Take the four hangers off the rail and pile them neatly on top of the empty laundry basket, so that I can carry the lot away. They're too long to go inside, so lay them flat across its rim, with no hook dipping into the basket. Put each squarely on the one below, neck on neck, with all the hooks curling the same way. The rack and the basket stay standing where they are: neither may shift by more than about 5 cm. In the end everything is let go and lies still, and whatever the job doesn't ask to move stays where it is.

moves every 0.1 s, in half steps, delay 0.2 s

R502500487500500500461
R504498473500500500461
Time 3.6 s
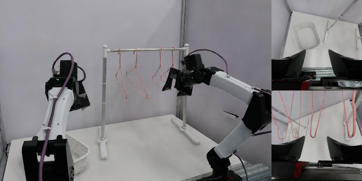C515 R546575529458536583588539528085 L437578467471547583589481542085

R501492443501500498472
R499484413
R463480409503506488500
R437478423503514479500
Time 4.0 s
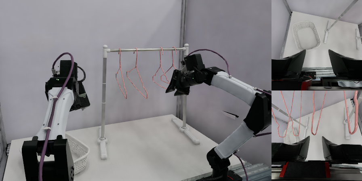C515 R545575525456537582588538530046 L437578467471547583589481542085

R409474450508522473500
R394484476513532468500
R394496489518538467500
R399488489523538471500
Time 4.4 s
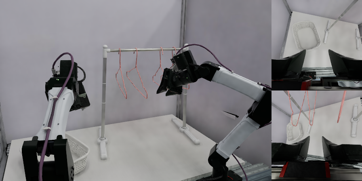C515 R529571508452539579587531537046 L437578467471547583589481542085

R404476492528534478500
R408466494531532482500
R423472499532528484500
R435480502530524483500
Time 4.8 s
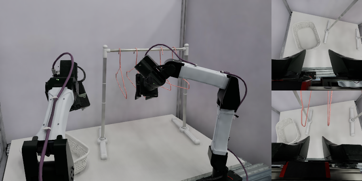C515 R505575504468542585595511530046 L437578467471547583589481542085

R467486504525520485500
R488476506520516490500
R511472505518512495500
R520470505514510498500
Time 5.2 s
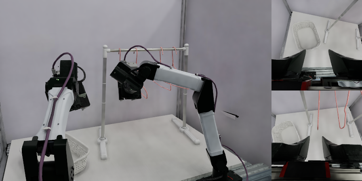C515 R490576504477536590597501524046 L437578467471547583589481542085

R521474503512508499500
R518476500512506499500
R515476501511506501500
R515476501511506501500
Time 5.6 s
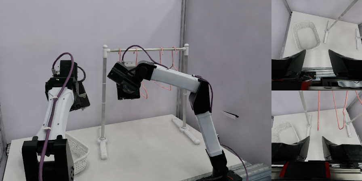C515 R490575504480534592598499522046 L437578467471547583589481542085

R513478500509504500500
R511482501506504501500
R506490501
R504496502
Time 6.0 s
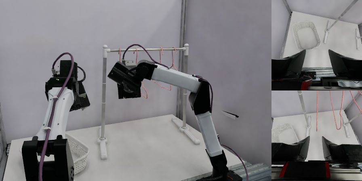C515 R492573504481531593598498520046 L437578467471547583589481542085

hold
R498504499
R496504500
R496504498
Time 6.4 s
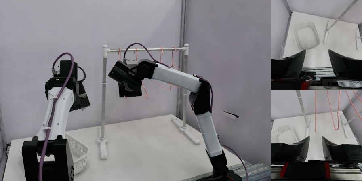C515 R492572505483530594598498519046 L437578467471547583589481542085

R496504500
R496504500
R496504500
R496504498
R498504499
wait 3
R497504507
R496506513
R491512533499498502500
R489520550497496501500
R491516560498496504500
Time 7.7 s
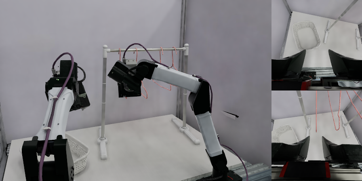C515 R491573505482529594598499519046 L437578467471547583589481542085

R491498560497494510500
R494482541500494513500
R493478528500492513500
R498478514499494511500
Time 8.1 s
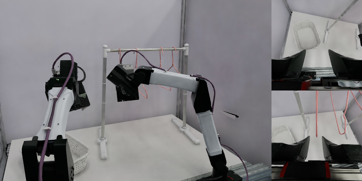C515 R490579514483531594598497519046 L437578467471547583589481542085

R502482510499494506500
R505484507499496506500
R508484506
R510484507
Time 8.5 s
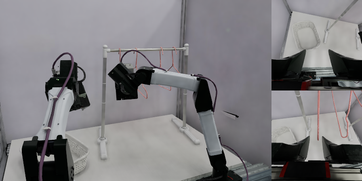C515 R488578515481530593598499520046 L437578467471547583589481542085

R513484506
R511486505
R507488503
hold
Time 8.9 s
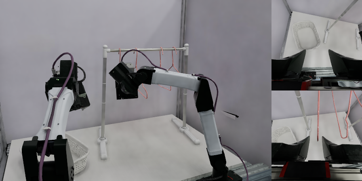C515 R489577515480530593598500521046 L437578467471547583589481542085

R496504500
R496510500
R497508501
R497508501
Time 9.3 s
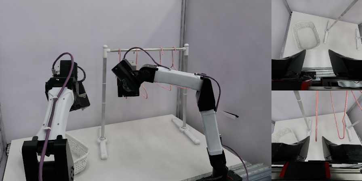C515 R489575516479529593598502522046 L437578467471547583589481542085

R497508501
R497506501
R497506501
R497506501
R497506501
R497506501499500497460 L500500500500500500460
R497506501499500497460 L500500500500500500460
R497506501499500497467 L500500500500500500460
R498504499 L500500500500500500485
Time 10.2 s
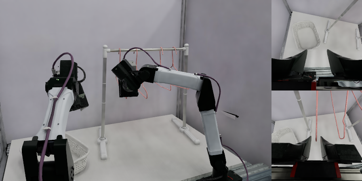C515 R489575516479530593598502522019 L437578467471547583589481542060

L500500500500500500490
hold
hold
hold
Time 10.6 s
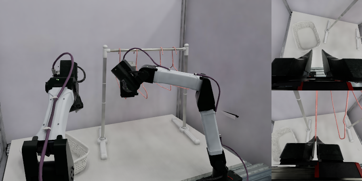C515 R489576516479530593598501521004 L437578467471547583589481542033

hold
hold
hold
hold
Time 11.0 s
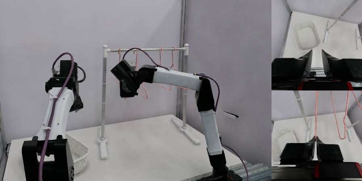C515 R489576516479530593598501521004 L437578467471547583589481542033

hold
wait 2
R505492498
R512486497498496499497
R524464492496492500497
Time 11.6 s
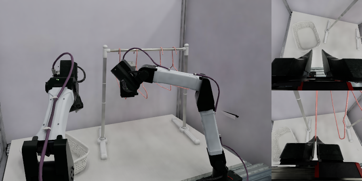C515 R489576516480530593598500521004 L437578467471547583589481542033

R536442486495488502497
R547422471496484503497
R557406463502482505497
R569404449504484511497
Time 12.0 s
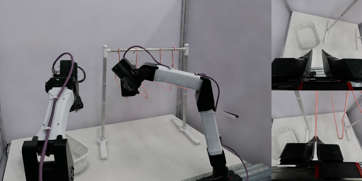C515 R491574515478533592597499524004 L437578467471547583589481542033

R573404435504484515497
R575420421503484517497 L502496505502506501500
R575440416501486516497 L505492513504510502500
R585466414495486515497 L512482530507524503500
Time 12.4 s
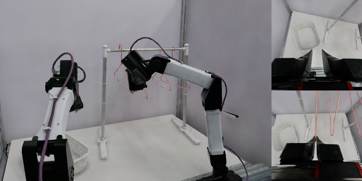C515 R500565506469534589594499533004 L437578467471547583589481542033

R593486416490488515497 L513470546511536505500
R607510420480490515497 L517454566519550507500
R616522420470490517497 L525438578527562508500
R615538422458488518497 L533422584535572510500
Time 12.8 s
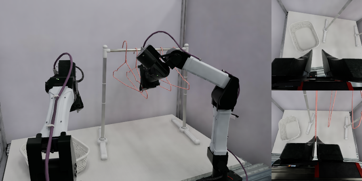C515 R509562493459537584590504543004 L438579470479549585592481534033

R609550421450488516497 L540408583540576513500
R579554418444482515497 L542404580544578514500
R553556412442478514497 L542406575544580514500
R485548424448470520497 L538410569545578513500
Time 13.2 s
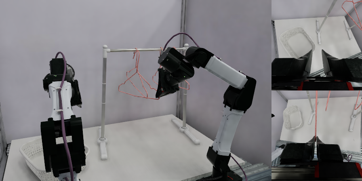C515 R526567481450549571586518548004 L440576483504544590598479507033

R429536435455466525497 L536410564545576513500
R371518459465464536497 L533418551543568512500
R333500478474462545497 L532426540541560511500
R316492490483458550497 L527436522535546510500
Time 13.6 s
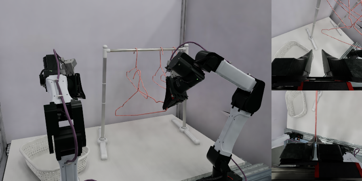C515 R529576471441564550579533551004 L443570495533533588594481472033

R310486494488456552497 L522444510530536508500
R327478495494458550497 L514450502525524508500
R347472496496460549497 L508458497519514507500
R385460496500468547497 L504464495515508505500
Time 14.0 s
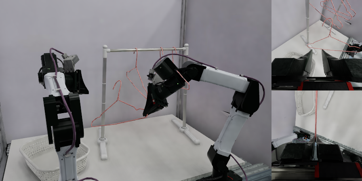C515 R508583472430563534569547555004 L446566500551524583586485452033

R413454496503476541497 L502466496513506506500
R444452496505484536497 L502468496513504506500
R461452497506488529497 L500468496513504506500
R473458500506492525497 L500476496509504504500
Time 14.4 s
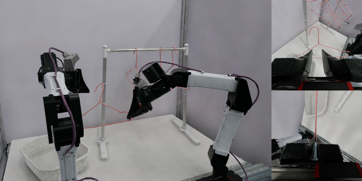C515 R494585472420557522557556560004 L447564500553522582585487448033

R479462503508496521497 L499484497507502503500
R480466504508496521497 L501490498
R480466504508498520497
R482466505507498519497
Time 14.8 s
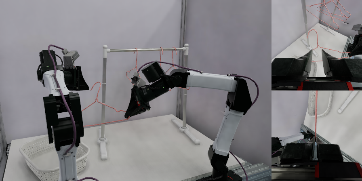C515 R492584471418554519553558562004 L447561500554520582584491446033

R485464504505498518497
R489468504504500515497
R495476502501500512497
R499484502501500507497
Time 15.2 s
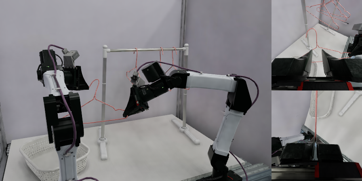C515 R490583471416550520550559564004 L447560500554519582584492446033

R502490501
hold
hold
hold
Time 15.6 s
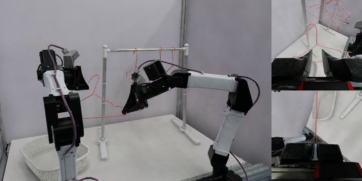C515 R489580472413546520547561564004 L447560500554519582584492446033

R500504500
hold
L500504500
L499504502
L499504502
L499504502
L500504500
L506506512
L512508521
L527512546
L540518570499500497500
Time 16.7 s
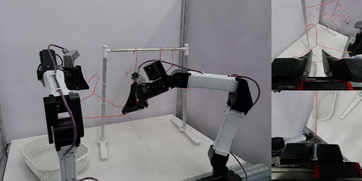C515 R489580472413546520547561564004 L447560500554519582584493446033

L542524584
L535528590495496496500
L519524571497492496500
L512512554499492497500
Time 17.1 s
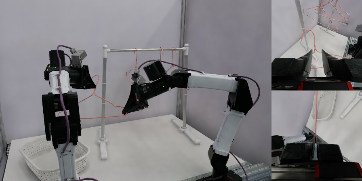C515 R490580472414546520547560564004 L454561507557518580582494443033

L502498532503492499500
L499496521
L499500517
L499502515
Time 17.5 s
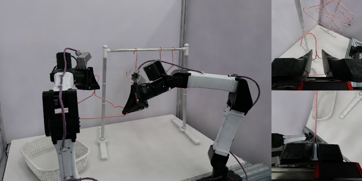C515 R490580472414546520547560564004 L457563514555518582584493445033

L500504513
R500496500 L501504512
L501502507
R500496500 L501498503
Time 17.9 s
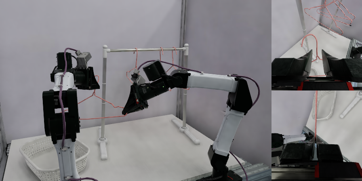C515 R489580472414547520547560564004 L457564515554518582584493446033

L500494500
L501494498
L501494498
L501494498
L501494498
L501494498
L501494498
L501494498
L501494498
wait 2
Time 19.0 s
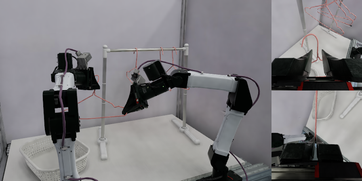C515 R489580472414546520547560564004 L457564516554519582584492447033

hold
hold
L502500496500502500468
L504500495500502500468
L504500495498502499480
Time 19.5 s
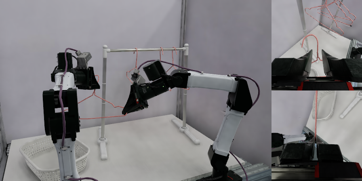C515 R489580472414546520547560564004 L457564516554518582584492447026

L504500497
L504500497
L504500497
L504500497
L504502497
L504502497
L504502497
L504502497
L502502496
L504502497
L504502497
L504502497
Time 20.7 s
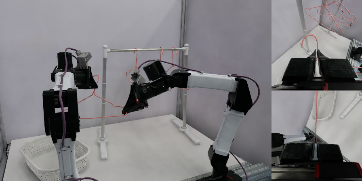C515 R489580472414546520547560564004 L457563516554518582584492447004

R501502498500500500540 L503502499
R501502498500500500540 L503502499
R500502500500500500536
R502502501500502500505 L496498500
L493496501
L493496501
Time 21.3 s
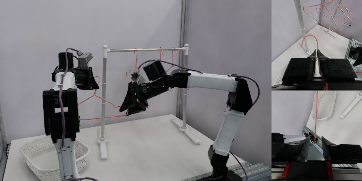C515 R489580472414546520547561564045 L458564515555520581584491446004

L495496502
R501502503 L497496501
R511494505 L499496502
R522486506502504501500 L499496502
R554464503504506502500 L492506503500500504497
R584450500505506503500 L487516505497502510497
R601456526516520494500 L472544507489506519497
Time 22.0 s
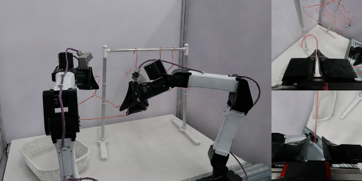C515 R490578472413545521546561564045 L458564515555520581583491446004

R601466553527532486500 L457572511477510529497
R582492579538542476500 L439614513465514536497
R564520593542546467500 L432644508455518543497
R552540600546550460500 L428662497447522546497
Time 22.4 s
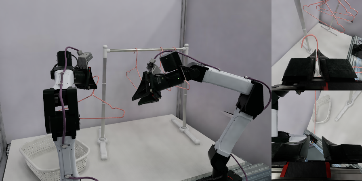C515 R504568476414539532550559563045 L455566517555525580583497444004

R550538604548550459500 L431662487446526548497
R544536607549552457500 L428658479448528548497
R541536608549554457500 L425658471447530550497
R539538609546556455500 L424656464445530549497
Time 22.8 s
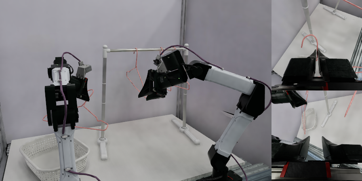C515 R510569489428538558570541559045 L444584522554550568577502437004

R538536607546556455500 L422654463446530548497
R534534596541550460500 L425656458445530545497
R530530581535544464500 L426654456446530543497
R525524559527534471500 L439642455455526534497
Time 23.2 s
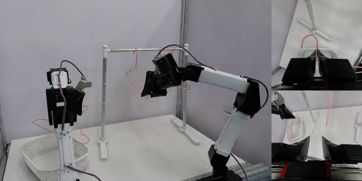C515 R515571503451533581587519545045 L434605524548573550568506427004

R519518544520526476500 L454628458463522527497
R514518527512516479500 L471596459473514516497
R509522518507510481500 L481574465480508510497
R506524512504506482500 L486554473484506506497
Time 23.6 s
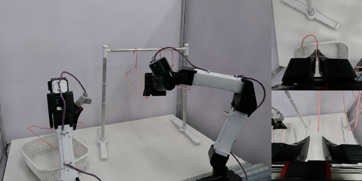C515 R517572511466526591594508533045 L427624522540586532559503419004

R503526508502504481500 L489538477488504503497
R503528508502504481500 L491524478489504504497
R503528508501504483500 L492524474488502501497
R502526505501504483500 L493524472487502500497
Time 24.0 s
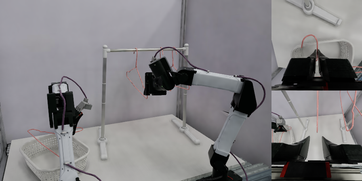C515 R518572512469524592595506531045 L425629521538588529557503418004

R503520504502502487500 L496524471487502500497
R504512502499502493500 L495520473487502500497
R506506501 L500516476487500500497
R504502500 L502510481491500500497
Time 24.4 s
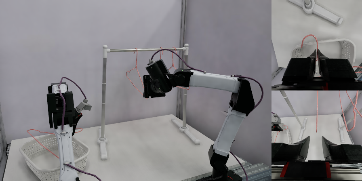C515 R517574513471525592596501530045 L424630521538588528556503417004

L503508488494500499497
L503506493
hold
R498496499 L502498501
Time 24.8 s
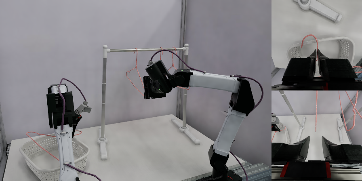C515 R518576513472526592596498529045 L424632518537590524556499417004

R498494499 L501498503
R498494499 L501498503
R498494499
R498494499
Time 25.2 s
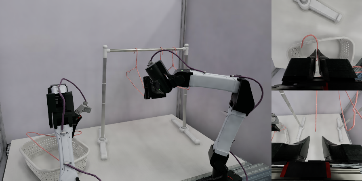C515 R518576513472527592596498529045 L424632518537590524556499417004

R498494499
R498494499
R498494499
R498494499
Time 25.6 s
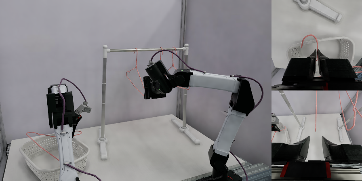C515 R518576513472527592596499529045 L424632518537590524556499417004

hold
hold
hold
hold
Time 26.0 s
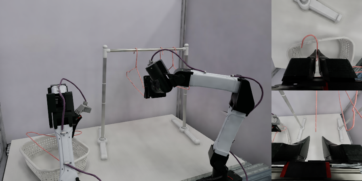C515 R518575513472526592596500529045 L424632518537590524556499417004

R497504507 L504504500
R496506513 L505512498
R489510532501498503500 L508522497
R480514546 L508528497
R473520551498494504500 L503516504
R468528549497492501500 L500502509508498502497
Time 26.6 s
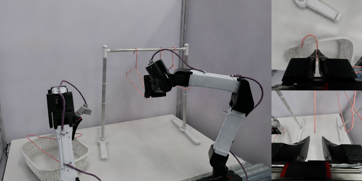C515 R519574517474525593597502526045 L425636516539590521556495417004

R467530533498490499500 L500490509510498503497
R470526521499488497500 L502488505508498502497
R479520508499488497500 L501486503506498501497
R483516503501490498500 L501486503
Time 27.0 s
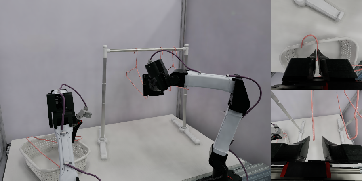C515 R517576524475526593597503525045 L425639517538590522556496417004

R488516501499492497500 L503486504
R489518499499494497500 L504486502
R491518500499494497500 L504486502
R491518500500494496500 L502486501
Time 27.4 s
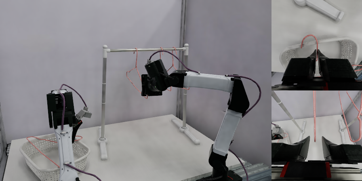C515 R515576524473525593596504527045 L425639517538590522556497417004

R494516499500494496500 L501486503
R496508500 L501490503
L501494503
hold
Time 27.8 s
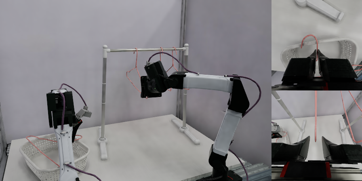C515 R514578524471526592596502529045 L425637517537590524557498418004

hold
hold
hold
R503502499500502500460 L500498500500502500529
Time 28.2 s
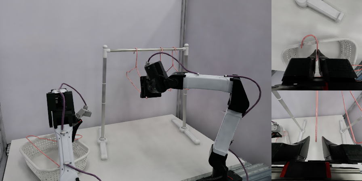C515 R514578524471526592595502530045 L425637517537590524557498418004

R503500499500502500460 L500498500500500500529
R503500499500502500467 L500498500500500500525
L500498500
L500500500
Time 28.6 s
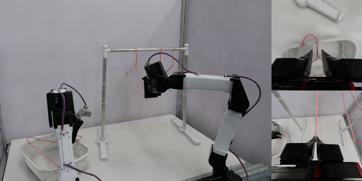C515 R514578524471526592595502530004 L425637517537590524557498418031

hold
hold
hold
hold
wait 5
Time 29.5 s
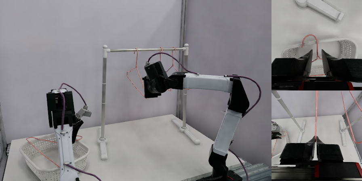C515 R514578524471526592596502529004 L425637517537590524557498418032

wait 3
R502492496497498501497 L499486502
R505486494496496500497 L499474502
R513462486493494501497 L495450515505498498500
R519440478490490502497 L492436525509496495500
R523420466493486505497 L485444555517488488500
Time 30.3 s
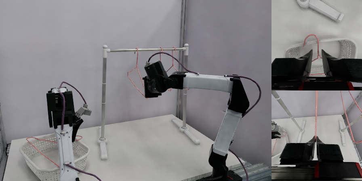C515 R515578524472527592596501529004 L424634518537589526557501418032

R525410461496484509497 L481470577523480480500
R534424447494482508497 L478492587525474472500
R540430435494480508497 L474496592526470468500
R541444418491478509497 L475460590535468468500
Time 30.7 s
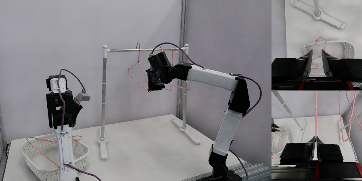C515 R519568521470529591595503531004 L423618527537583542560513421032

R543458410491476509497 L477426589541470469500
R547472405489476510497 L487398565542472467500
R552480405487476509497 L493368543542474467500
R557492399478474509497 L512352508540478468500
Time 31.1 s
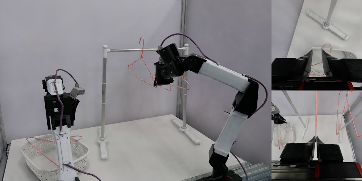C515 R526561509459531586591507540004 L420611538540569560575513435032

R563502395469472510497 L530340479536482466500
R564524393459472507497 L551352449529488467500
R561542392451470505497 L561366438526490468500
R539556390445466505497 L567396425520492467500
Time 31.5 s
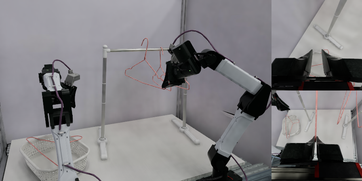C515 R535560493447538576584517551004 L424588535542552575583512445032

R517562391441464503497 L570416423517494468500
R463558400447462510497 L576432419515496469500
R417560409452460513497 L581438419516498472500
R371550427462460519497 L583450418513498473500
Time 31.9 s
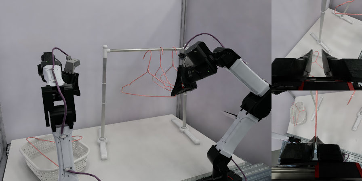C515 R541566480435551556575534557004 L435571518546538580586504449032

R335532441468460529497 L590456419512500475500
R320516459473462538497 L578468433511500477500
R315506465478458541497 L564480449509500480500
R333498469485460541497 L540494477505498485500
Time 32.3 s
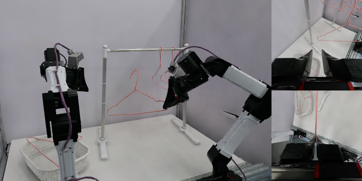C515 R528577474429558540569544558004 L447563503549529582586498449032

R354490472487462540497 L523504498502498487500
R392476475494468537497 L505512518497496492500
R419464479497474534497 L493520528496496494500
R446462483500480527497 L490520531
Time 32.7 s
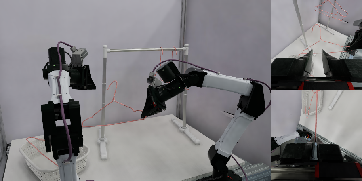C515 R507585472421556526559555559004 L456558493552521583585494448032

R463470485503482521497 L490520531
R475478488504486515497 L490520531
R479482492505488513497 L490520531
R482482491506488512497 L489520528
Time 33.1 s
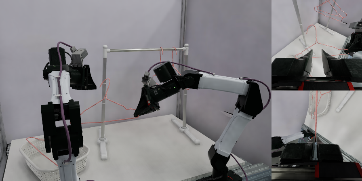C515 R501583471416550520551561561004 L456558493552521583585492448032

R482484491504488511497 L491516523
R484484492504490511497 L493510514
R487488496503494508497 L496500505
R492492498502496505497
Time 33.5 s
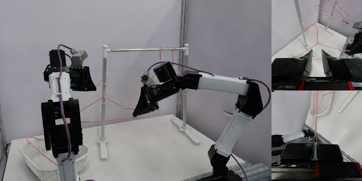C515 R500582470414548518548562563004 L456561496552521583585491449032

R496496500
hold
hold
hold
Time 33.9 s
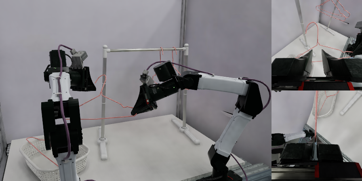C515 R499580469412544516544562565004 L455561497551521583586492449032

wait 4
L507500508
L514502518
L531504541503500499500
L541508566505500498500
L541512582506498496500
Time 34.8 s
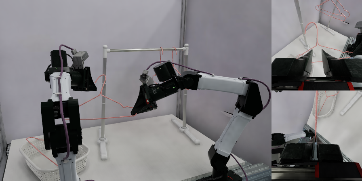C515 R498580469412544516543562565004 L457561497552521583586492449032

L535516585504496495500
L520512569504494497500
L511504552504494497500
L503496530504494500500
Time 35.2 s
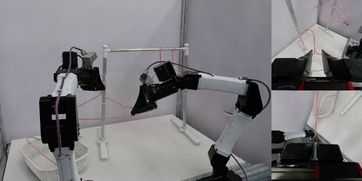C515 R498580469412544516543562565004 L465563507554520582584492447032

L498488519504494500500
L498488513506496501500
L499488511
L500488509
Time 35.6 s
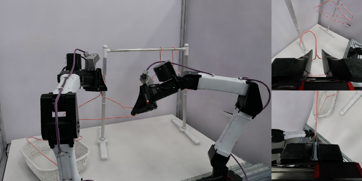C515 R499580469412545516544562565004 L466565511552521583585491448032

L500488509
L501490507
L499492506
L500494504
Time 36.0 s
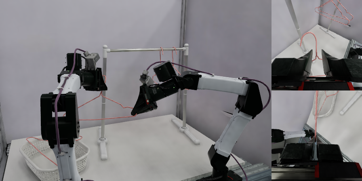C515 R499581469412545516544562565004 L466564511552520583585492449032

L499494502
L500494500
L500494500
L501496498
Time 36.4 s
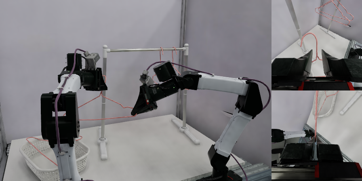C515 R499581469412545516544562565004 L466564512552519583586492449032

hold
hold
hold
L501500498498500499468
L501498498500500500468
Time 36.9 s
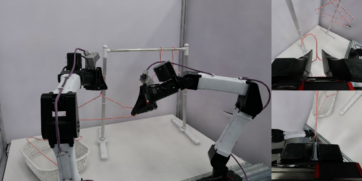C515 R499581469412545516544562565004 L466564512552519584586492449032

L501500498500500500480
hold
hold
hold
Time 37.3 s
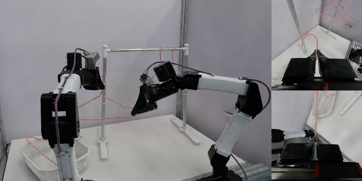C515 R499581470412545517544562565004 L465563512551519584586493450004

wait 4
R500498500500500500540
R500498500500500500540
R500500500500500500536
R500500500500500500505
hold
hold
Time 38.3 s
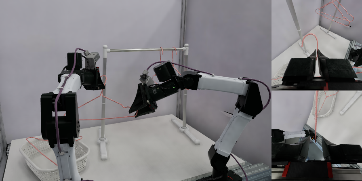C515 R499581470412545517544562565045 L466563512551519584586493449004

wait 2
R510490503502502501500
R521482503
R552462503503504504500 L493508501496502503498
R584444500505506504500 L488516503493504505498
R611430522509516500500 L471538506486508515498
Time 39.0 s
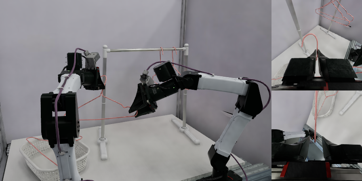C515 R499581470413545517545562564045 L466563512551519584586492449004

R624426546515526492500 L456556512480510524498
R615446575517536477500 L433580519473514534498
R605478590520542463500 L425604517466516539498
R596508597521542452500 L422618509460522541498
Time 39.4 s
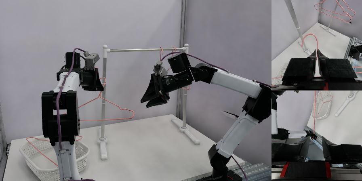C515 R513569474413541526548562562045 L463567513553526581584494446004

R595518598521542448500 L424624501460524543498
R588522599520542445500 L425622495460528541498
R588516599519542447500 L426620489460530541498
R589508598518542449500 L423620485459530540498
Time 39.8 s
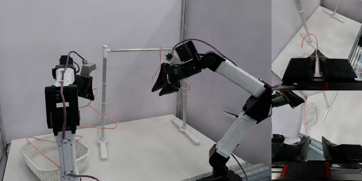C515 R525563489428548549569549553045 L451581518551548571581501441004

R589506598518542449500 L417622483459530540498
R588498593517542450500 L416626480459530540498
R588494591517540450500 L414628477457530539498
R578496577515536454500 L417628474458528537498
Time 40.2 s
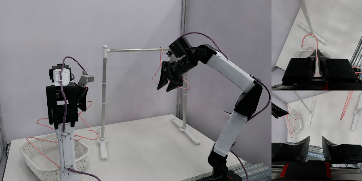C515 R534564506453557568588529537045 L440597520549567556572504431004

R570498567514530458500 L422628474460528537498
R557500543509522467500 L437620470467522528498
R547496527506514474500 L451608472474518523498
R536496513504508482500 L467582476482512514498
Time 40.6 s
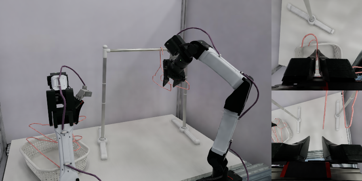C515 R541564519477558578597511521045 L430615520543582538563503422004

R528496502502504486500 L478566481487508509498
R521498497502502487500 L484546488491504505498
R518498495501500489500 L485530490494502504498
R515498496501500489500 L485522489494502504498
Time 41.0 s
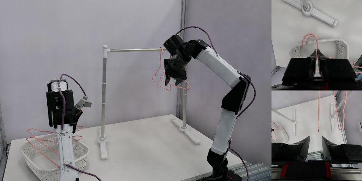C515 R544563522484558580599505516045 L427625518540587530558502419004

R515500496500500491500 L487520485492502503498
R512500497500500491500 L489520481490502502498
R510502498 L489520481490502502498
R505500498 L491518482491500500498
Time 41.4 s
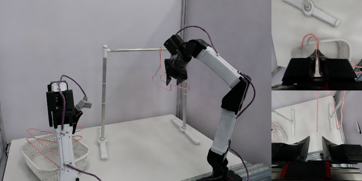C515 R546563522486558580599502516045 L426626519539587531558504418004

L494516484491500500498
L500514487492500498498
L504510491495502497498
L505508494
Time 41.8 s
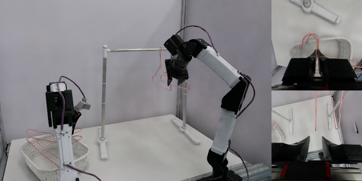C515 R547563522487558580599500516045 L424627518538588530558503418004

L504506497
L503502499
hold
L503496504
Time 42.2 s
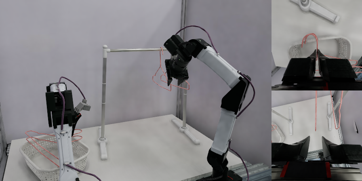C515 R547563522488558580599500516045 L425629517538588527557501418004

L503496504
L501496503
L501496503
L503496504
L502496501
L502496501
L502496501
R497504505 L502502501
R496510513 L502506501
R491520529500500504500 L502516501
R489534541 L501524503
R485542546 L499524506
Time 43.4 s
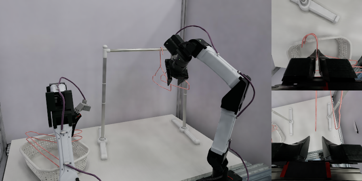C515 R547563522488558581599500515045 L425630516539588526557500418004

R480534542499492506500 L497520510
R479520530502490510500 L497512512507500503497
R482512520502490510500 L497504512507500503497
R486504507501492507500 L496494513508498502497
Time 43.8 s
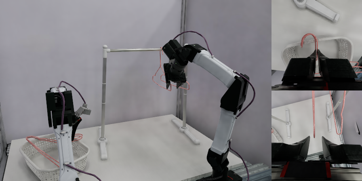C515 R547569530491559580599499512045 L425635515540589524557497418004

R489498499501492507500 L497494510507500503497
R494500495500494504500 L497494510505500503497
R494500495500494504500 L498494508505500503497
R496502494500494504500 L498494508505500503497
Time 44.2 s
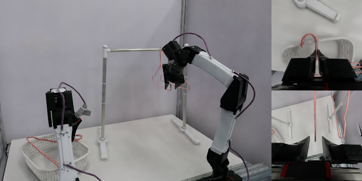C515 R545570532489558580599501513045 L425635516539589524557497418004

R496502494500494504500 L499494506
R498502495 L500494504
R497500496 L501494503
R498502499 L499494502
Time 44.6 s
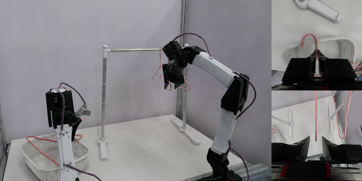C515 R545570532487558580599502515045 L425635516539588526557499418004

R498504499 L500494500
R500504500 L501494498
L501494498
L501494498
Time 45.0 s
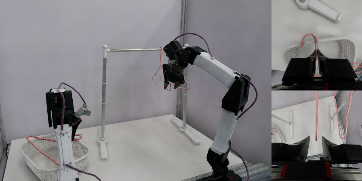C515 R545570531485558580599503516045 L425635517539588526557500418004

L499494497
L499494497
L499496497
L501496498
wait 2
R500500500500500500460 L499498497500498500529
R500500500500500500460 L499498497500498500529
R500500500500500500467 L499500497500498500525
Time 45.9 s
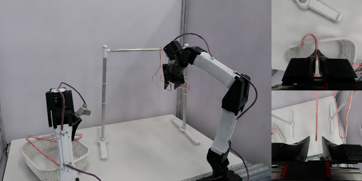C515 R545570531485558580599503516039 L425635517539588527557500418005

L501504498
L501510498
L500510500
L499508502
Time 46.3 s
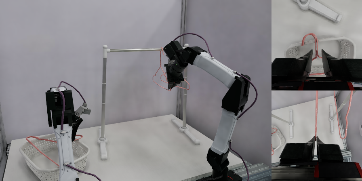C515 R545570531485558580599503516004 L425634516538588528557501418032

L499506502
L499506502
L499506502
L499504502
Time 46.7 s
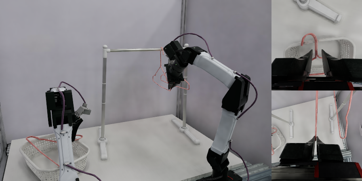C515 R545570531485558580599503516004 L425634516538588528558500418032

L499504502
L497504501
L499504502
L500504500
L500504500
L500504500
L500504500
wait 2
R506492501499500497496 L500490500
R512484503499498497496 L500478500
R516462517502494496496 L504440495500504500500
R517440530504490497496 L510406489502508501500
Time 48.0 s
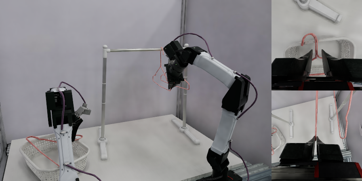C515 R545570531485558580599503516004 L425634517538588528558501418032

R508428548509486495496 L533392463505522503500
R498430559510484494496 L558398430505534504500
R492460567503478488496 L581416404505546507500
R489482574499476484496 L596408393512554508500
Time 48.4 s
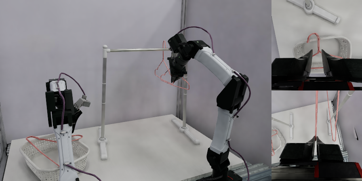C515 R549561537485556582599502517004 L425623517537588531555506417032

R491522556488474479496 L598410392520558509500
R490546535483470476496 L592420395523558511500
R495558493481468475496 L589438396524558509500
R501554465482468478496 L590450399524558509500
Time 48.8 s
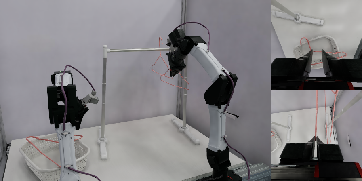C515 R549561549483559579597494525004 L439609501540588526531514406032

R506548441485470480496 L589456401524558509500
R512532424491470482496 L589456401524558509500
R516510410500470487496 L588460400527556508500
R515498403505468489496 L585464396525556508500
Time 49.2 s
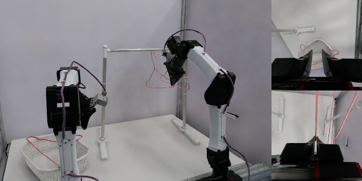C515 R551572544483571568591486538004 L453602486542587525504526404032

R512488401508462488496 L581470395525556508500
R510486405511460487496 L580470398525556508500
R506486408511454481496 L576476397523556509500
R505492405510448474496 L572478395523554509500
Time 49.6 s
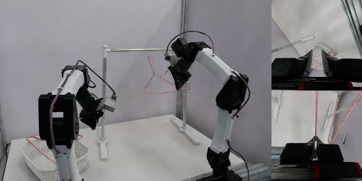C515 R555571531478571567585480549004 L465597472546585526480539410032

R505494410510442465496 L567482397521554508500
R507498415514440458496 L563484397521554508500
R508504426515440454496 L556488401521554508500
R509508435519440451496 L555492404518554509500
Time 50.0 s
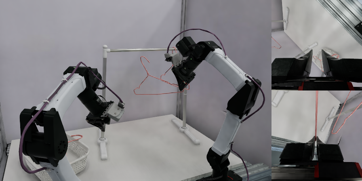C515 R555569516467569564567469568004 L478592456551582524454550427032

R510512447522440453496 L551496411519552507500
R506514454526440455496 L550498418519552507500
R504516460528440456496 L553508430519548507500
R501512465531440459496 L559510442521546503500
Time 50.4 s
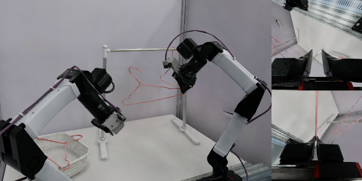C515 R556570505461571558534452581004 L488589439557581517433557453032

R497512470532440460496 L560512462520538501500
R496514471534440461496 L558510477519528498500
R491514472536440462496 L547504494515516496500
R489514472537440464496 L539502501513510495500
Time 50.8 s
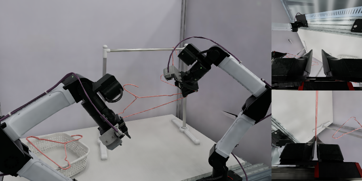C515 R555573498456572554497439579004 L496592426557582505420557480032

R485510475538440467496 L528498507509504495500
R483508476539440470496 L520498509506500496500
R473502474542440476496 L514496509
R463498471544438481496 L512498508
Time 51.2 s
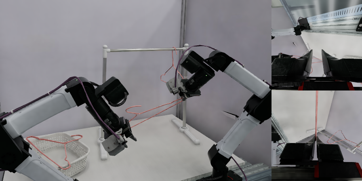C515 R554576492450571549462431562004 L500593425558581505419558488032

R449488467546438491496 L511498505
R440480467547440500496 L511498505
R434472462547442505496 L509500504
R430468456547442509496 L507500503
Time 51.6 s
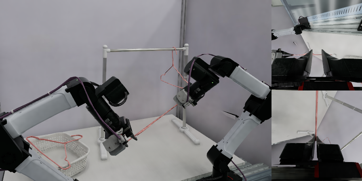C515 R551577487441568544439427531004 L501593425558581506420559489032

R427464449546442511496
R427462443547442513496
R431460440546444515496
R432460434546444515496
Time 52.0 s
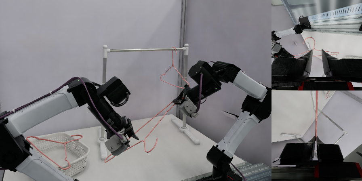C515 R541575479426558534436424490004 L502593426559581507420559489032

R440462440541450515496
R447462444537458515496
R461466457526468515496
R469472463519476511496
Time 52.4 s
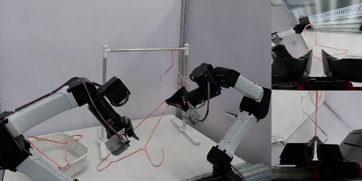C515 R534572472417550525444426462004 L502593426559581507420559488032

R478478476511486510496
R484486481505492507496
R487490485502494505496
R490494489500496504496
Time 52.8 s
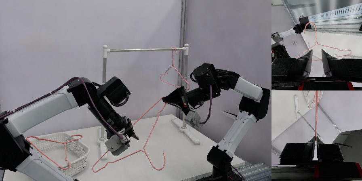C515 R531569468413545520452429448004 L502593426559581507420559488032

R490494489
R492496489
R491496491
R495498493
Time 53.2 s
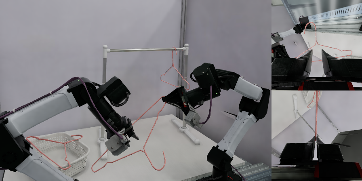C515 R530569468412544520453429447004 L502593426559581507420559488032

R495500497
hold
hold
hold
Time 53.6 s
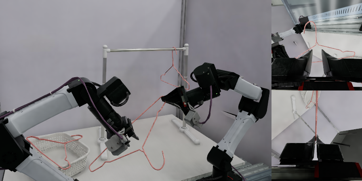C515 R530568467411543518455428448004 L502593426559581507420559488032

hold
hold
hold
L505508498
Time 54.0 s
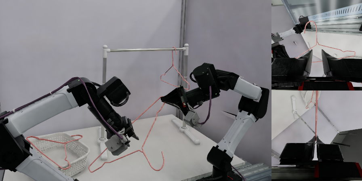C515 R529568466412543518454428447004 L502593426559581507420559489032

L513516495
L531540495498500499500
L548556496496498498500
L556560503498496495500
L561552507499494493500
L552536512502494492500
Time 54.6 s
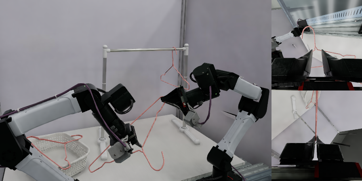C515 R529568466412543518454428447004 L505600424556583504418556489032

L543522512503494490500
L528506511503494490500
L518500509502496492500
L513494506501496494500
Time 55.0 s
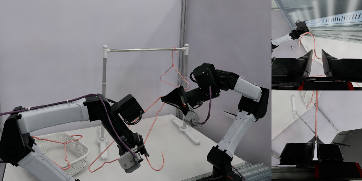C515 R529568466412543518454428447004 L511608424556583504418556488032

L508496506
L506498505
L506498505
L505500504
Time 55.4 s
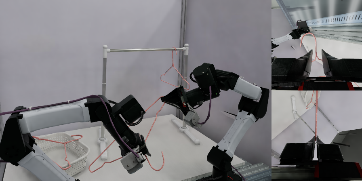C515 R529568466412543518454428447004 L513608424558582504419558487032

L503500504
hold
hold
hold
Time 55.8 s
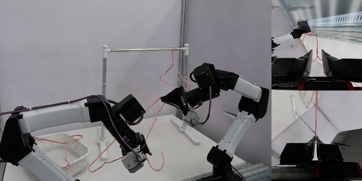C515 R529568466412543518454428447004 L513607425559581505420559487032

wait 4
L500502500502502501469
L500502500502502501468
L500502500500500500480
hold
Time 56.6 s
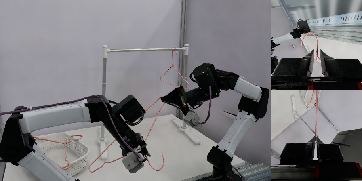C515 R529568466412543518454428447004 L513607425559581505420559487004

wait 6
R502498501500500500540
R502498501500500500540
R502498501500500500536
R500500500500500500505
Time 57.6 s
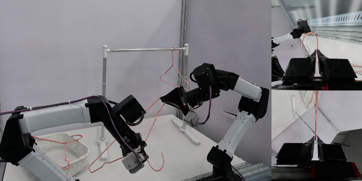C515 R529568466412543518454428447025 L513608425559581505420559487004

hold
hold
hold
hold
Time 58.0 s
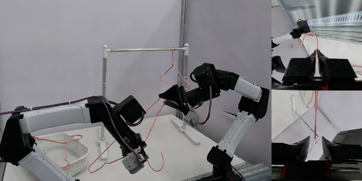C515 R529568467411543519454428447045 L513608425558581505420558486004

R508490506500502500500
R515480511501502503500
R540452528500504504500 L494496508498496499498
R562424543501506507500 L488496516497492501498
R561410558491522514500 L470496539491480500498
R549418565481538516500 L456494559485470499498
R533450569470550517500 L438492579480458499498
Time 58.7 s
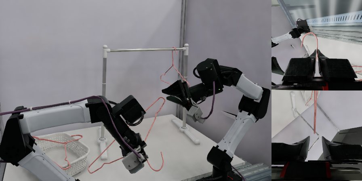C515 R534562470411540520455427448045 L513608426558581506420558484004

R520474565463554518500 L432488583477456498498
R516492563457554521500 L432484583475456497498
R520490560453554529500 L433486581473456496498
R525486559450552536500 L433492579473458496498
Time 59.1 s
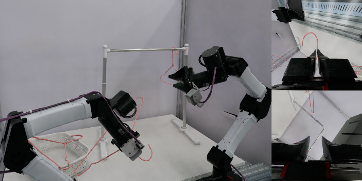C515 R540553481414535537453416472045 L500608443554582516430555453004

R525484554449550542500 L432496578471460495498
R524488551447550546500 L429492579473460492498
R523488549448548548500 L429490579476460491498
R525490545447546550500 L427488578477460489498
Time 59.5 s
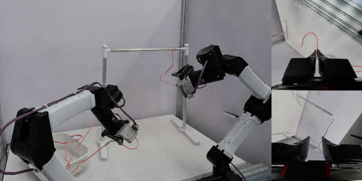C515 R544553489421534551460408499045 L489609457549585518446546430004

R522490542448544553500 L427490578477460489498
R519492538448542553500 L422492580475458488498
R517494535449540556500 L420494579476456486498
R515496534452540555500 L418496578476456486498
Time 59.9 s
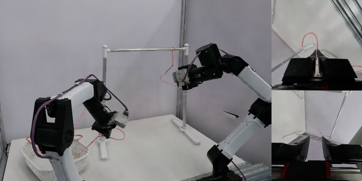C515 R551554498431531566482405527045 L475609472546586521469538413004

R513500533452540555500 L417498576476454484498
R512500530454540555500 L415500575475452483498
R512502530455540558500 L414502574475450483498
R510506529455538556500 L413504571475448483498
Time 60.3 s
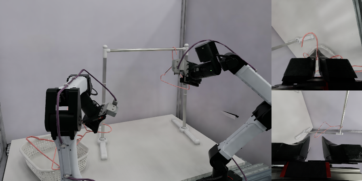C515 R558554506445533577517414548045 L458611489543587523497527404004

R512508530457538557500 L414506570474446481498
R510508529457538557500 L414512565474444481498
R509512527458538555500 L412516564474444481498
R509514527458538555500 L415530557475444479497
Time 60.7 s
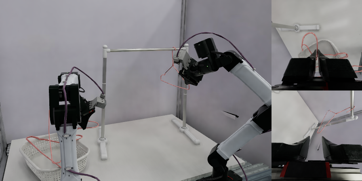C515 R562556512457535583545429553045 L444612503540588526521519404004

R509518527459538554500 L420540552475444479497
R510520529459538554500 L440554533477456483497
R510518529461538554500 L459564520481466484497
R508518530463538555500 L487552500486480487497
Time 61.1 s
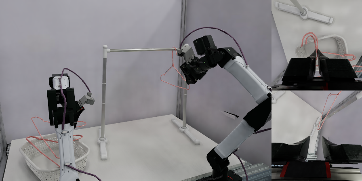C515 R568558519472543586575455547045 L426620517537588529550507414004

R505518531463538555500 L499534497494490490498
R499516526467532551500 L502520496499496493497
R496512522471526546500 L501506498
R489508513480516537500
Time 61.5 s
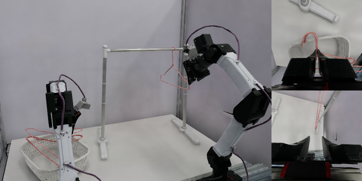C515 R572561525482552584591477534045 L424627516538589526556499417004

R489502504486510529500 L501492498
R487492496495504520500 L502492496
R485486495499500515500 L502492496
R487490496499498511500 L503492495
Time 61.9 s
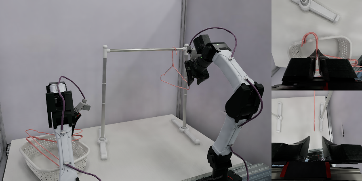C515 R573565529484559579597494524045 L424628517538589526556500417004

R488490497500496509500 L504492497
R488490497501496507500 L504492495
R488490497501496507500 L505490498
R492490498501496507500 L504492497
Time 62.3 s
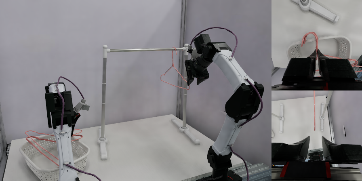C515 R572565529483559579597496523045 L424629517540588526557499418004

R494494499 L503492499
R496498500 L501492498
L501492498
L501494498
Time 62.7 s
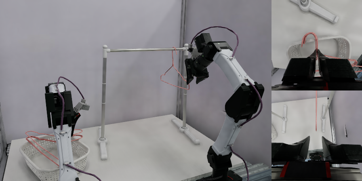C515 R571563528480558579597500525045 L424628517541587526557498418004

L501496498
hold
hold
hold
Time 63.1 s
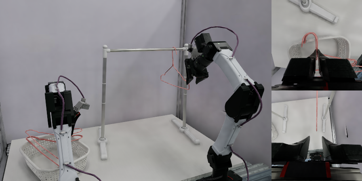C515 R571563528479558579597500525045 L424627517540587527557499418004

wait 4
R501504507 L500508500
R498510513 L500514500
R495520529 L500524500
R490532544 L499528502
R488540554 L496526509
R486538558499498502500 L496518513507500503497
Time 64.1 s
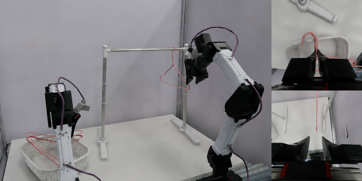C515 R571564529480558579597500525045 L425630515541588524557496418004

R487526549 L494508517509500504497
R491514538 L494502517509500504497
R491508524505496503500 L493500514507500503497
R493504514504496500500 L494500513507500503497
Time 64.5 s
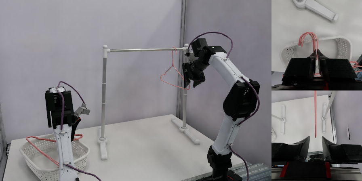C515 R570570536481560577597501524045 L425634515542588524557495418004

R496506509 L495498511505500503497
R497504507 L495498511505500503497
R497504505 L496496509
R497506505 L496496509
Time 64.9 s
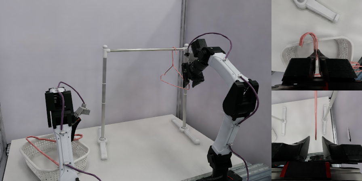C515 R569570538479559578597502524045 L425634515541588525557496418004

R498506504 L496496509
R499504502 L497496507
L497496505
R500496500 L498498504
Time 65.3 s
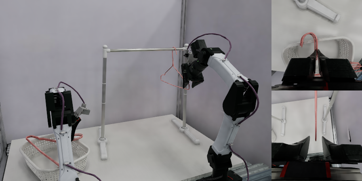C515 R569571538479559578597501525045 L425634516541588526557497418004

hold
hold
hold
hold
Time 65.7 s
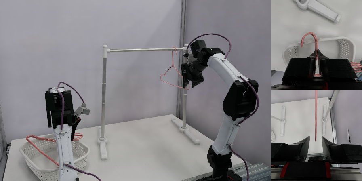C515 R569571539479559578597500525045 L424634516541587526557498418004

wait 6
R500500500500500500460 L500498500499500502529
R500500500500500500460 L500498500499500502529
R500500500500500500467 L500498500499500502525
hold
hold
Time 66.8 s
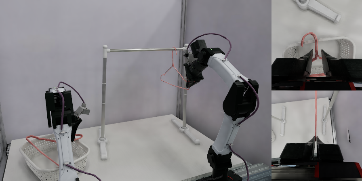C515 R569571538479559578597500526004 L424634516541587526557498418031

hold
hold
hold
hold
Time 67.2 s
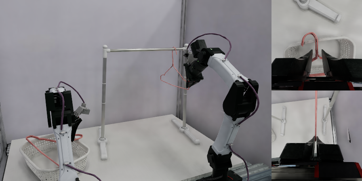C515 R568571538479559578597500526004 L424634517540588527557499418032

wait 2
R505492503 L501488498
R509482504501498498497 L501474498
R511460519504496497497 L505442494503502499500
R510440534509494495497 L514420485500506500500
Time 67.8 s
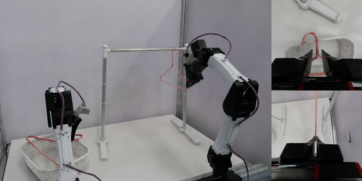C515 R569571538479559578597500526004 L424633517539588528557500418032

R505430555512492494497 L539414456502520501500
R500436564512492493497 L561414434507534503500
R496458573507488490497 L585434410506546505500
R493480579502486486497 L598444402510554507500
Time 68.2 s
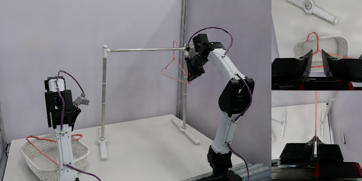C515 R571562544479555581596498526004 L424619516538587531556506417032

R498516565495484482497 L598458405514558509500
R501544549488482479497 L592474409515558510500
R510562511486478478497 L589486412515558510500
R515564487489476477497 L586490413516558508500
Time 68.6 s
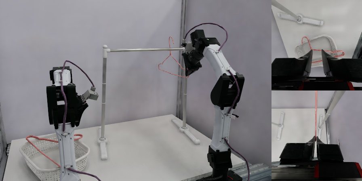C515 R570560556479556580595491531004 L438606501540587529535515407032

R517564459491474478497 L585492414518558509500
R519544442501472480497 L585494414518558509500
R515512432511468485497 L585496414518558509500
R512496428519468487497 L583498413518556509500
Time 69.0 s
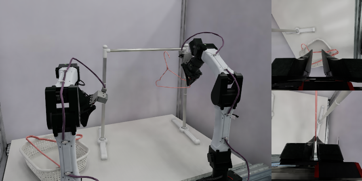C515 R573574553479568570590485542004 L452599485543586528508527404032

R504486427522464486497 L580504412516556508500
R496490425523460484497 L578506411515556510500
R487490421522454477497 L575508412515556510500
R478492416521448470497 L573508413515554510500
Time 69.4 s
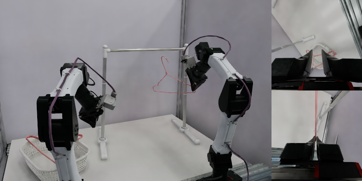C515 R576576540474567570581476553004 L465594470547584528480541411032

R469488416520444463497 L567512415514554509500
R460492412515440459497 L564512417513554511500
R464498417512442452497 L562516421513554511500
R473502423511446450497 L561518423512554512500
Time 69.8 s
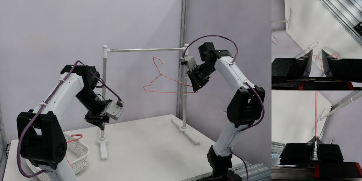C515 R574573526465561571563459566004 L478590454552581526455552428032

R479502428512448448497 L560522429515554511500
R484494432513450449497 L561520436515552511500
R486486436519450451497 L566526450515548510500
R490482438522450455497 L574528462518546509500
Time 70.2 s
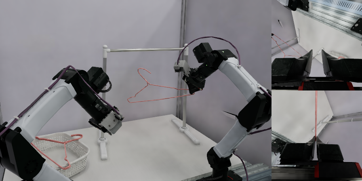C515 R566573513457566562528445578004 L487588437558579518434559454032

R494486444525450457497 L573532477516536508500
R495490449527450457497 L572530488517530506500
R491494458532452462497 L562526501513518504500
R488496465534452465497 L554524508510510503500
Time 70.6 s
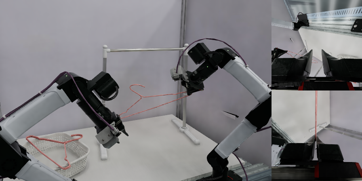C515 R561572502452569554490435575004 L494590425559580506422559480032

R483502470537452469497 L541522515505502503500
R478512476539452470497 L534520516
R469514476542450473497 L530520516
R460510477543450479497 L529522514
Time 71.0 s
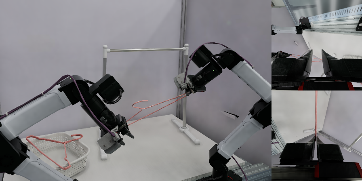C515 R557571493443568547457427553004 L498590424560580507421560489032

R449498471545448488497 L529522514
R439490469546448496497 L530522512
R433482464547448503497 L526520510
R430476460548450507497 L519512507
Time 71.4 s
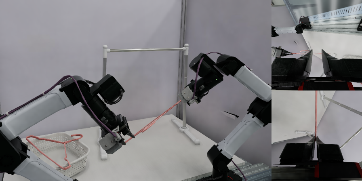C515 R551575487436566540437425522004 L500592425559580507421560488032

R428470452546450511497 L507502503
R426468447547450513497
R427466443547450513497 L496496498
R430466438546452515497 L495498497
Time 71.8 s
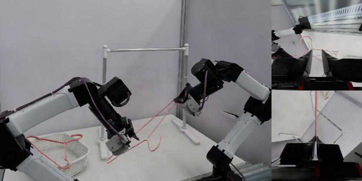C515 R543574480426558533436423492004 L502594426558581507420558488032

R439466442541458515497 L496498498
R446468446537464515497 L496500498
R458472462527476513497
R470474475521484512497
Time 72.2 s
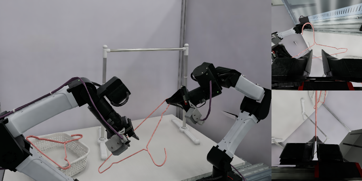C515 R534572471416550522446426461004 L502593426559581507420559488032

R480480486514492509497
R486486491508498506497
R491490496505500504497
R492494498
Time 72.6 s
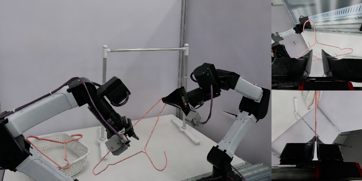C515 R530569467412545517453428448004 L502593426559581507420559488032

R492494498
R492494498
R494496499
R496500500
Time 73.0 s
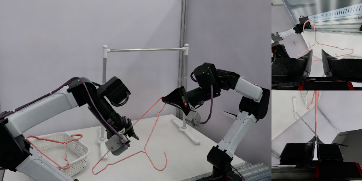C515 R530569467412544517454428448004 L502593426559581507420559488032

R496502500
hold
hold
hold
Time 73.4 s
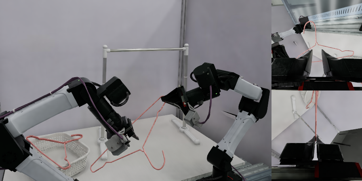C515 R529568467411543518454428448004 L502593426559581507420559488032

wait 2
L507508499
L514516498499502497500
L535538497497502496500
L554554499497502492500
L566556501498502490500
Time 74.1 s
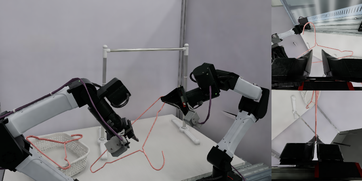C515 R529568467412543519454428448004 L502595425557582506419558488032

L571548505500500487500
L562526510502498486500
L555516511502496486500
L539502512503496488500
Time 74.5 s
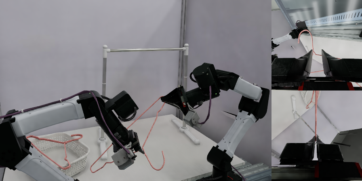C515 R529568467412543519454428448004 L508606423557582502418556488032

L529496509503498490500
L521494508503498493500
L516496508503498495500
L514498507
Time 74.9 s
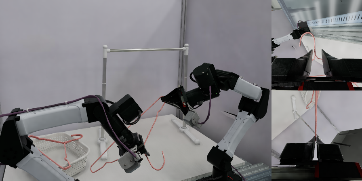C515 R529568467412543519454428448004 L512607424559581503420559488032

L513498506
L511498505
L507500503
L504500502
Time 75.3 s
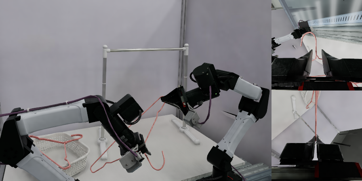C515 R529568467412543519454428448004 L513607425560580504421560488032

hold
hold
hold
hold
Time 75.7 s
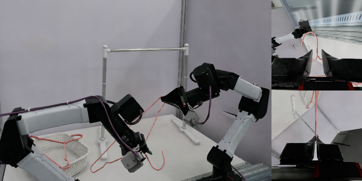C515 R529568467412543519454428448004 L514607425561579505422561488032

L501504498500500500468
L503506499500500500468
L503506499500500500480
L500504500
hold
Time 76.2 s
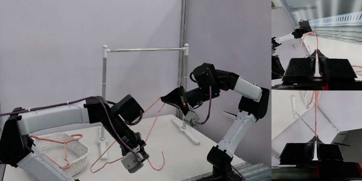C515 R529568467412543519454428448004 L514607425561579505422561488004

hold
R500498500500500500540
R500498500500500500540
R500498500500500500535
R500498500500500500505
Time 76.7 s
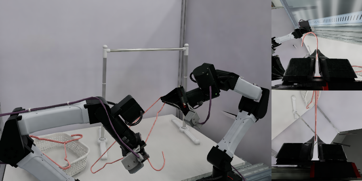C515 R529569467412543519454428447025 L514608425561579505422561488004

hold
hold
hold
hold
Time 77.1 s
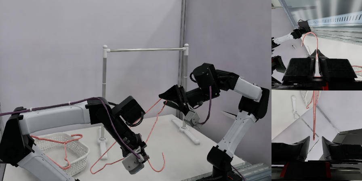C515 R529568467412543519454428448045 L514608425560580505421560487004

R505492503
R510486507501502503500
R525468517 L495496506498498499498
R542452529503504504500 L488496516496492500498
R553444534503504504500 L471494537489480499498
R556448536 L454494560486468502498
R544468528506504496500 L436490578479458501498
R533484520507502495500 L426486585478454500498
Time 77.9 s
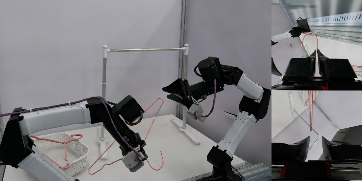C515 R534561469410540518457426449045 L512609429559580506422559480004

R521500512508502493500 L426482586476454500498
R514504507505502494500 L425486582474454499498
R511502505 L427490578472456498498
R508498506 L425494577470456497498
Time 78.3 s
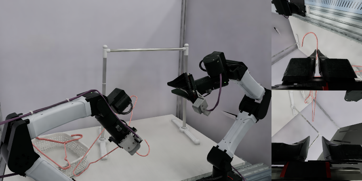C515 R538558472410540520456427448045 L500607445556581516433556452004

R506498505 L424490577472458493498
R506498505 L424490577472456493498
R505498504 L422488576474456490498
L422490576474456490498
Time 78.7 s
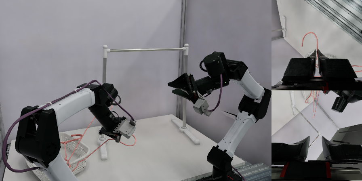C515 R539558472411541520455428448045 L486608461550584520451547426004

L417494576474456490498
L417494576472454489498
L415494575473452487498
L415496572471450486498
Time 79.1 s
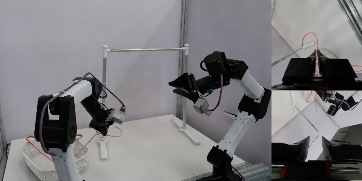C515 R539558473411541521455428448045 L472608476547585523475538411004

L411500571472448484498
L412502569472446484498
L411506566472444484498
L411508566473444483498
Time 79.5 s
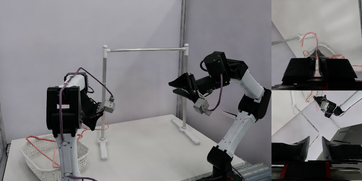C515 R539558473411541521454428448045 L456609492543586526501528404004

L410514563471442482497
L408520563471442482497
L411534557471442482497
L414546550471446482497
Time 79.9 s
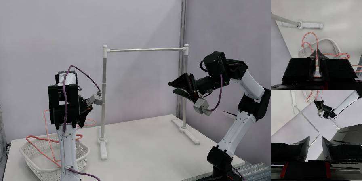C515 R539558473411541521454428448045 L438612508540587530533517407004

L435560529473458483497
L453568515476470484497
L480554495482482487497
L497530492491490491498
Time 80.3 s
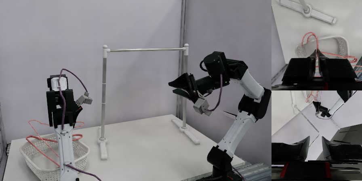C515 R539558473411541521454428448045 L425622517538588529554504416004

L505510494498494495497
L505504494
L504492495
L504484495
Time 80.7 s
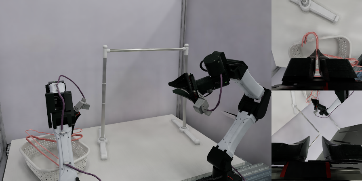C515 R539558473411541521454428448045 L424628517539588526556499417004

L505484494
L504484491
L504482491
L503480493
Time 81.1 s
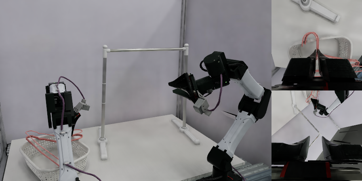C515 R539558473411541521454428448045 L424629517539588526557499418004

L503482493
L503490495
L501498494
L501504494
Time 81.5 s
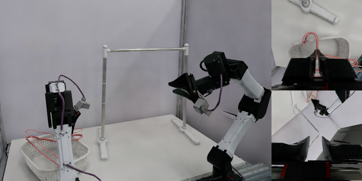C515 R539558473411541521454428448045 L424626517539587528557501418004

L500506496
L500506496
L501506498
L500506500
L500506500
L500506500
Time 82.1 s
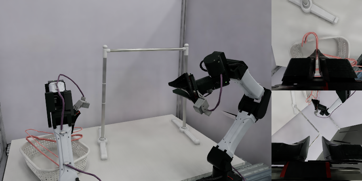C515 R539558472411541521454428448045 L424626517540587528557500418004

L500506500
L499504502
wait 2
L499508502
L499512502
L499524502
L499530502
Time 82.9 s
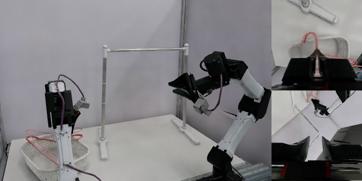C515 R539558472411541521454428448045 L424626516540587528557499418004

L497526507
L494520513507500503497
L492508516509500504497
L494502513509500504497
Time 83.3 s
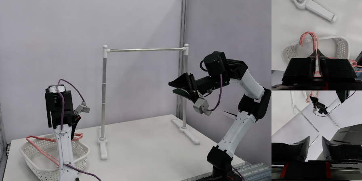C515 R539558472411541521454428448045 L425633515541588524557495418004

L495496511507500503497
L495494511507500503497
L495494511507500503497
L495494511507500503497
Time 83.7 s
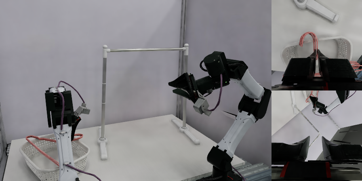C515 R539558472411541521454428448045 L425634515541588524557496418004

L495494511507500503497
L495494511505500503497
L496494509
L497494507
L497494505
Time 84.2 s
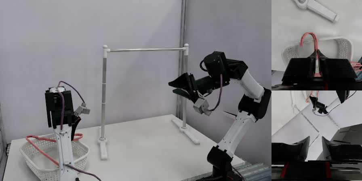C515 R539558472411541521454428448045 L425634516541588526557497418004

L499494502
L500496500
L500496500
L500496500
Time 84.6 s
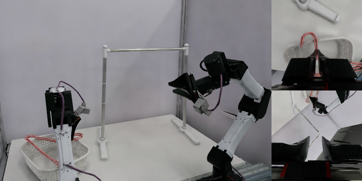C515 R539558472411541521454428448045 L424633516540588526557498418004

L500496500
L500496500
L500496500
L500496500
L500496500
L500496500
L500496500501500503529
L498496499499500502529
L498498499499500502525
hold
L502504496
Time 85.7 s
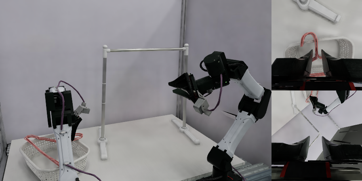C515 R539558472411541521454428448045 L424633517540587527557499418031

L501506494
L500506496
L502506496
L502504496
L502494496
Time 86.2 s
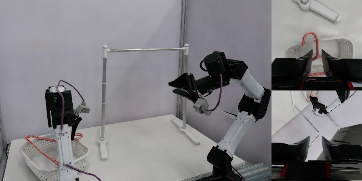C515 R539558472411541521454428448045 L424632517539588528558500418032

L502486496
L506462487
L510444478
L520430454
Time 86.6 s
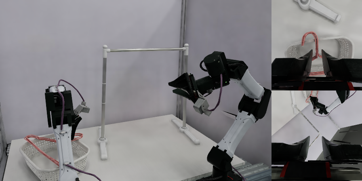C515 R539558472411541521454428448045 L424631516539588527558500418032

L526418437
L533418421
L539434410
L536464415493500497500
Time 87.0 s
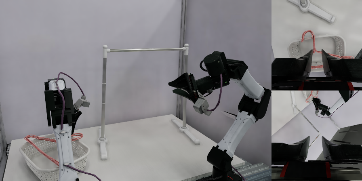C515 R539558472411541521454428448045 L426620512538588529558502418032

L530484428491500496500
L521502450491500496500
L516510466491500496500
L511514481493500497500
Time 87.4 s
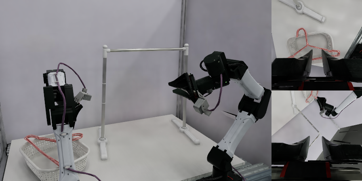C515 R539558472411541521454428448045 L430609499538587531558503419032

L508518488493500497500
L508518493493502497500
L507518495495502497500
L506516496495502497500
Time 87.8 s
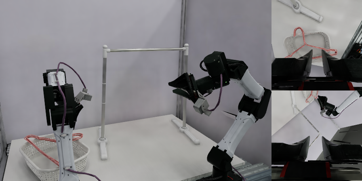C515 R539558472411541521454428448045 L431609496538588530558502419032

L506516496495502497500
L505512498
L504512500
L502508501
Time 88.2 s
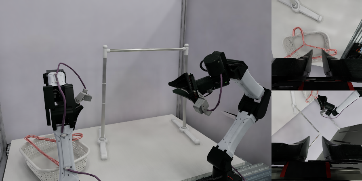C515 R539558472411541521454428448045 L432610496539588529558501419032

L502506501
L501506503
L499506502
L499504502
L499504502
L499504502
L499504502
L499504502
hold
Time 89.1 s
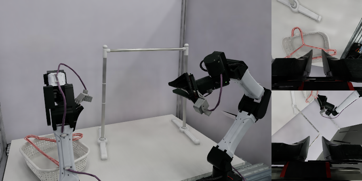C515 R539558472411541521454428448045 L432610495539588528558500419032

hold
hold
hold
hold
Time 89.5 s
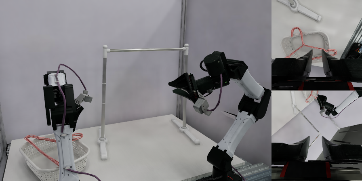C515 R539558472411541521454428448045 L432611496539588527558499418032

hold
hold
hold
hold
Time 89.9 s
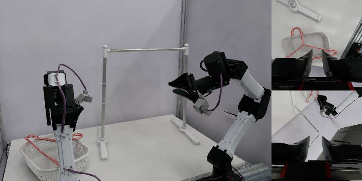C515 R539558472411541521454428448045 L432611496539588527558499418032

hold
hold
hold
hold
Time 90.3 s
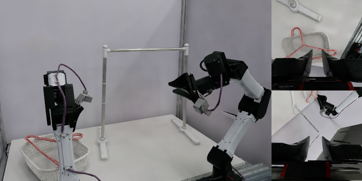C515 R539558472411541521454428448045 L432611496539588527558499418032

hold
hold
hold
hold
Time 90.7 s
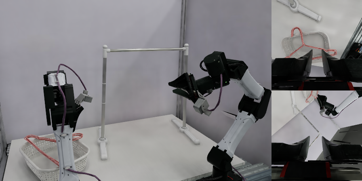C515 R539558472411541521454428448045 L432611496539588527558499418032

done
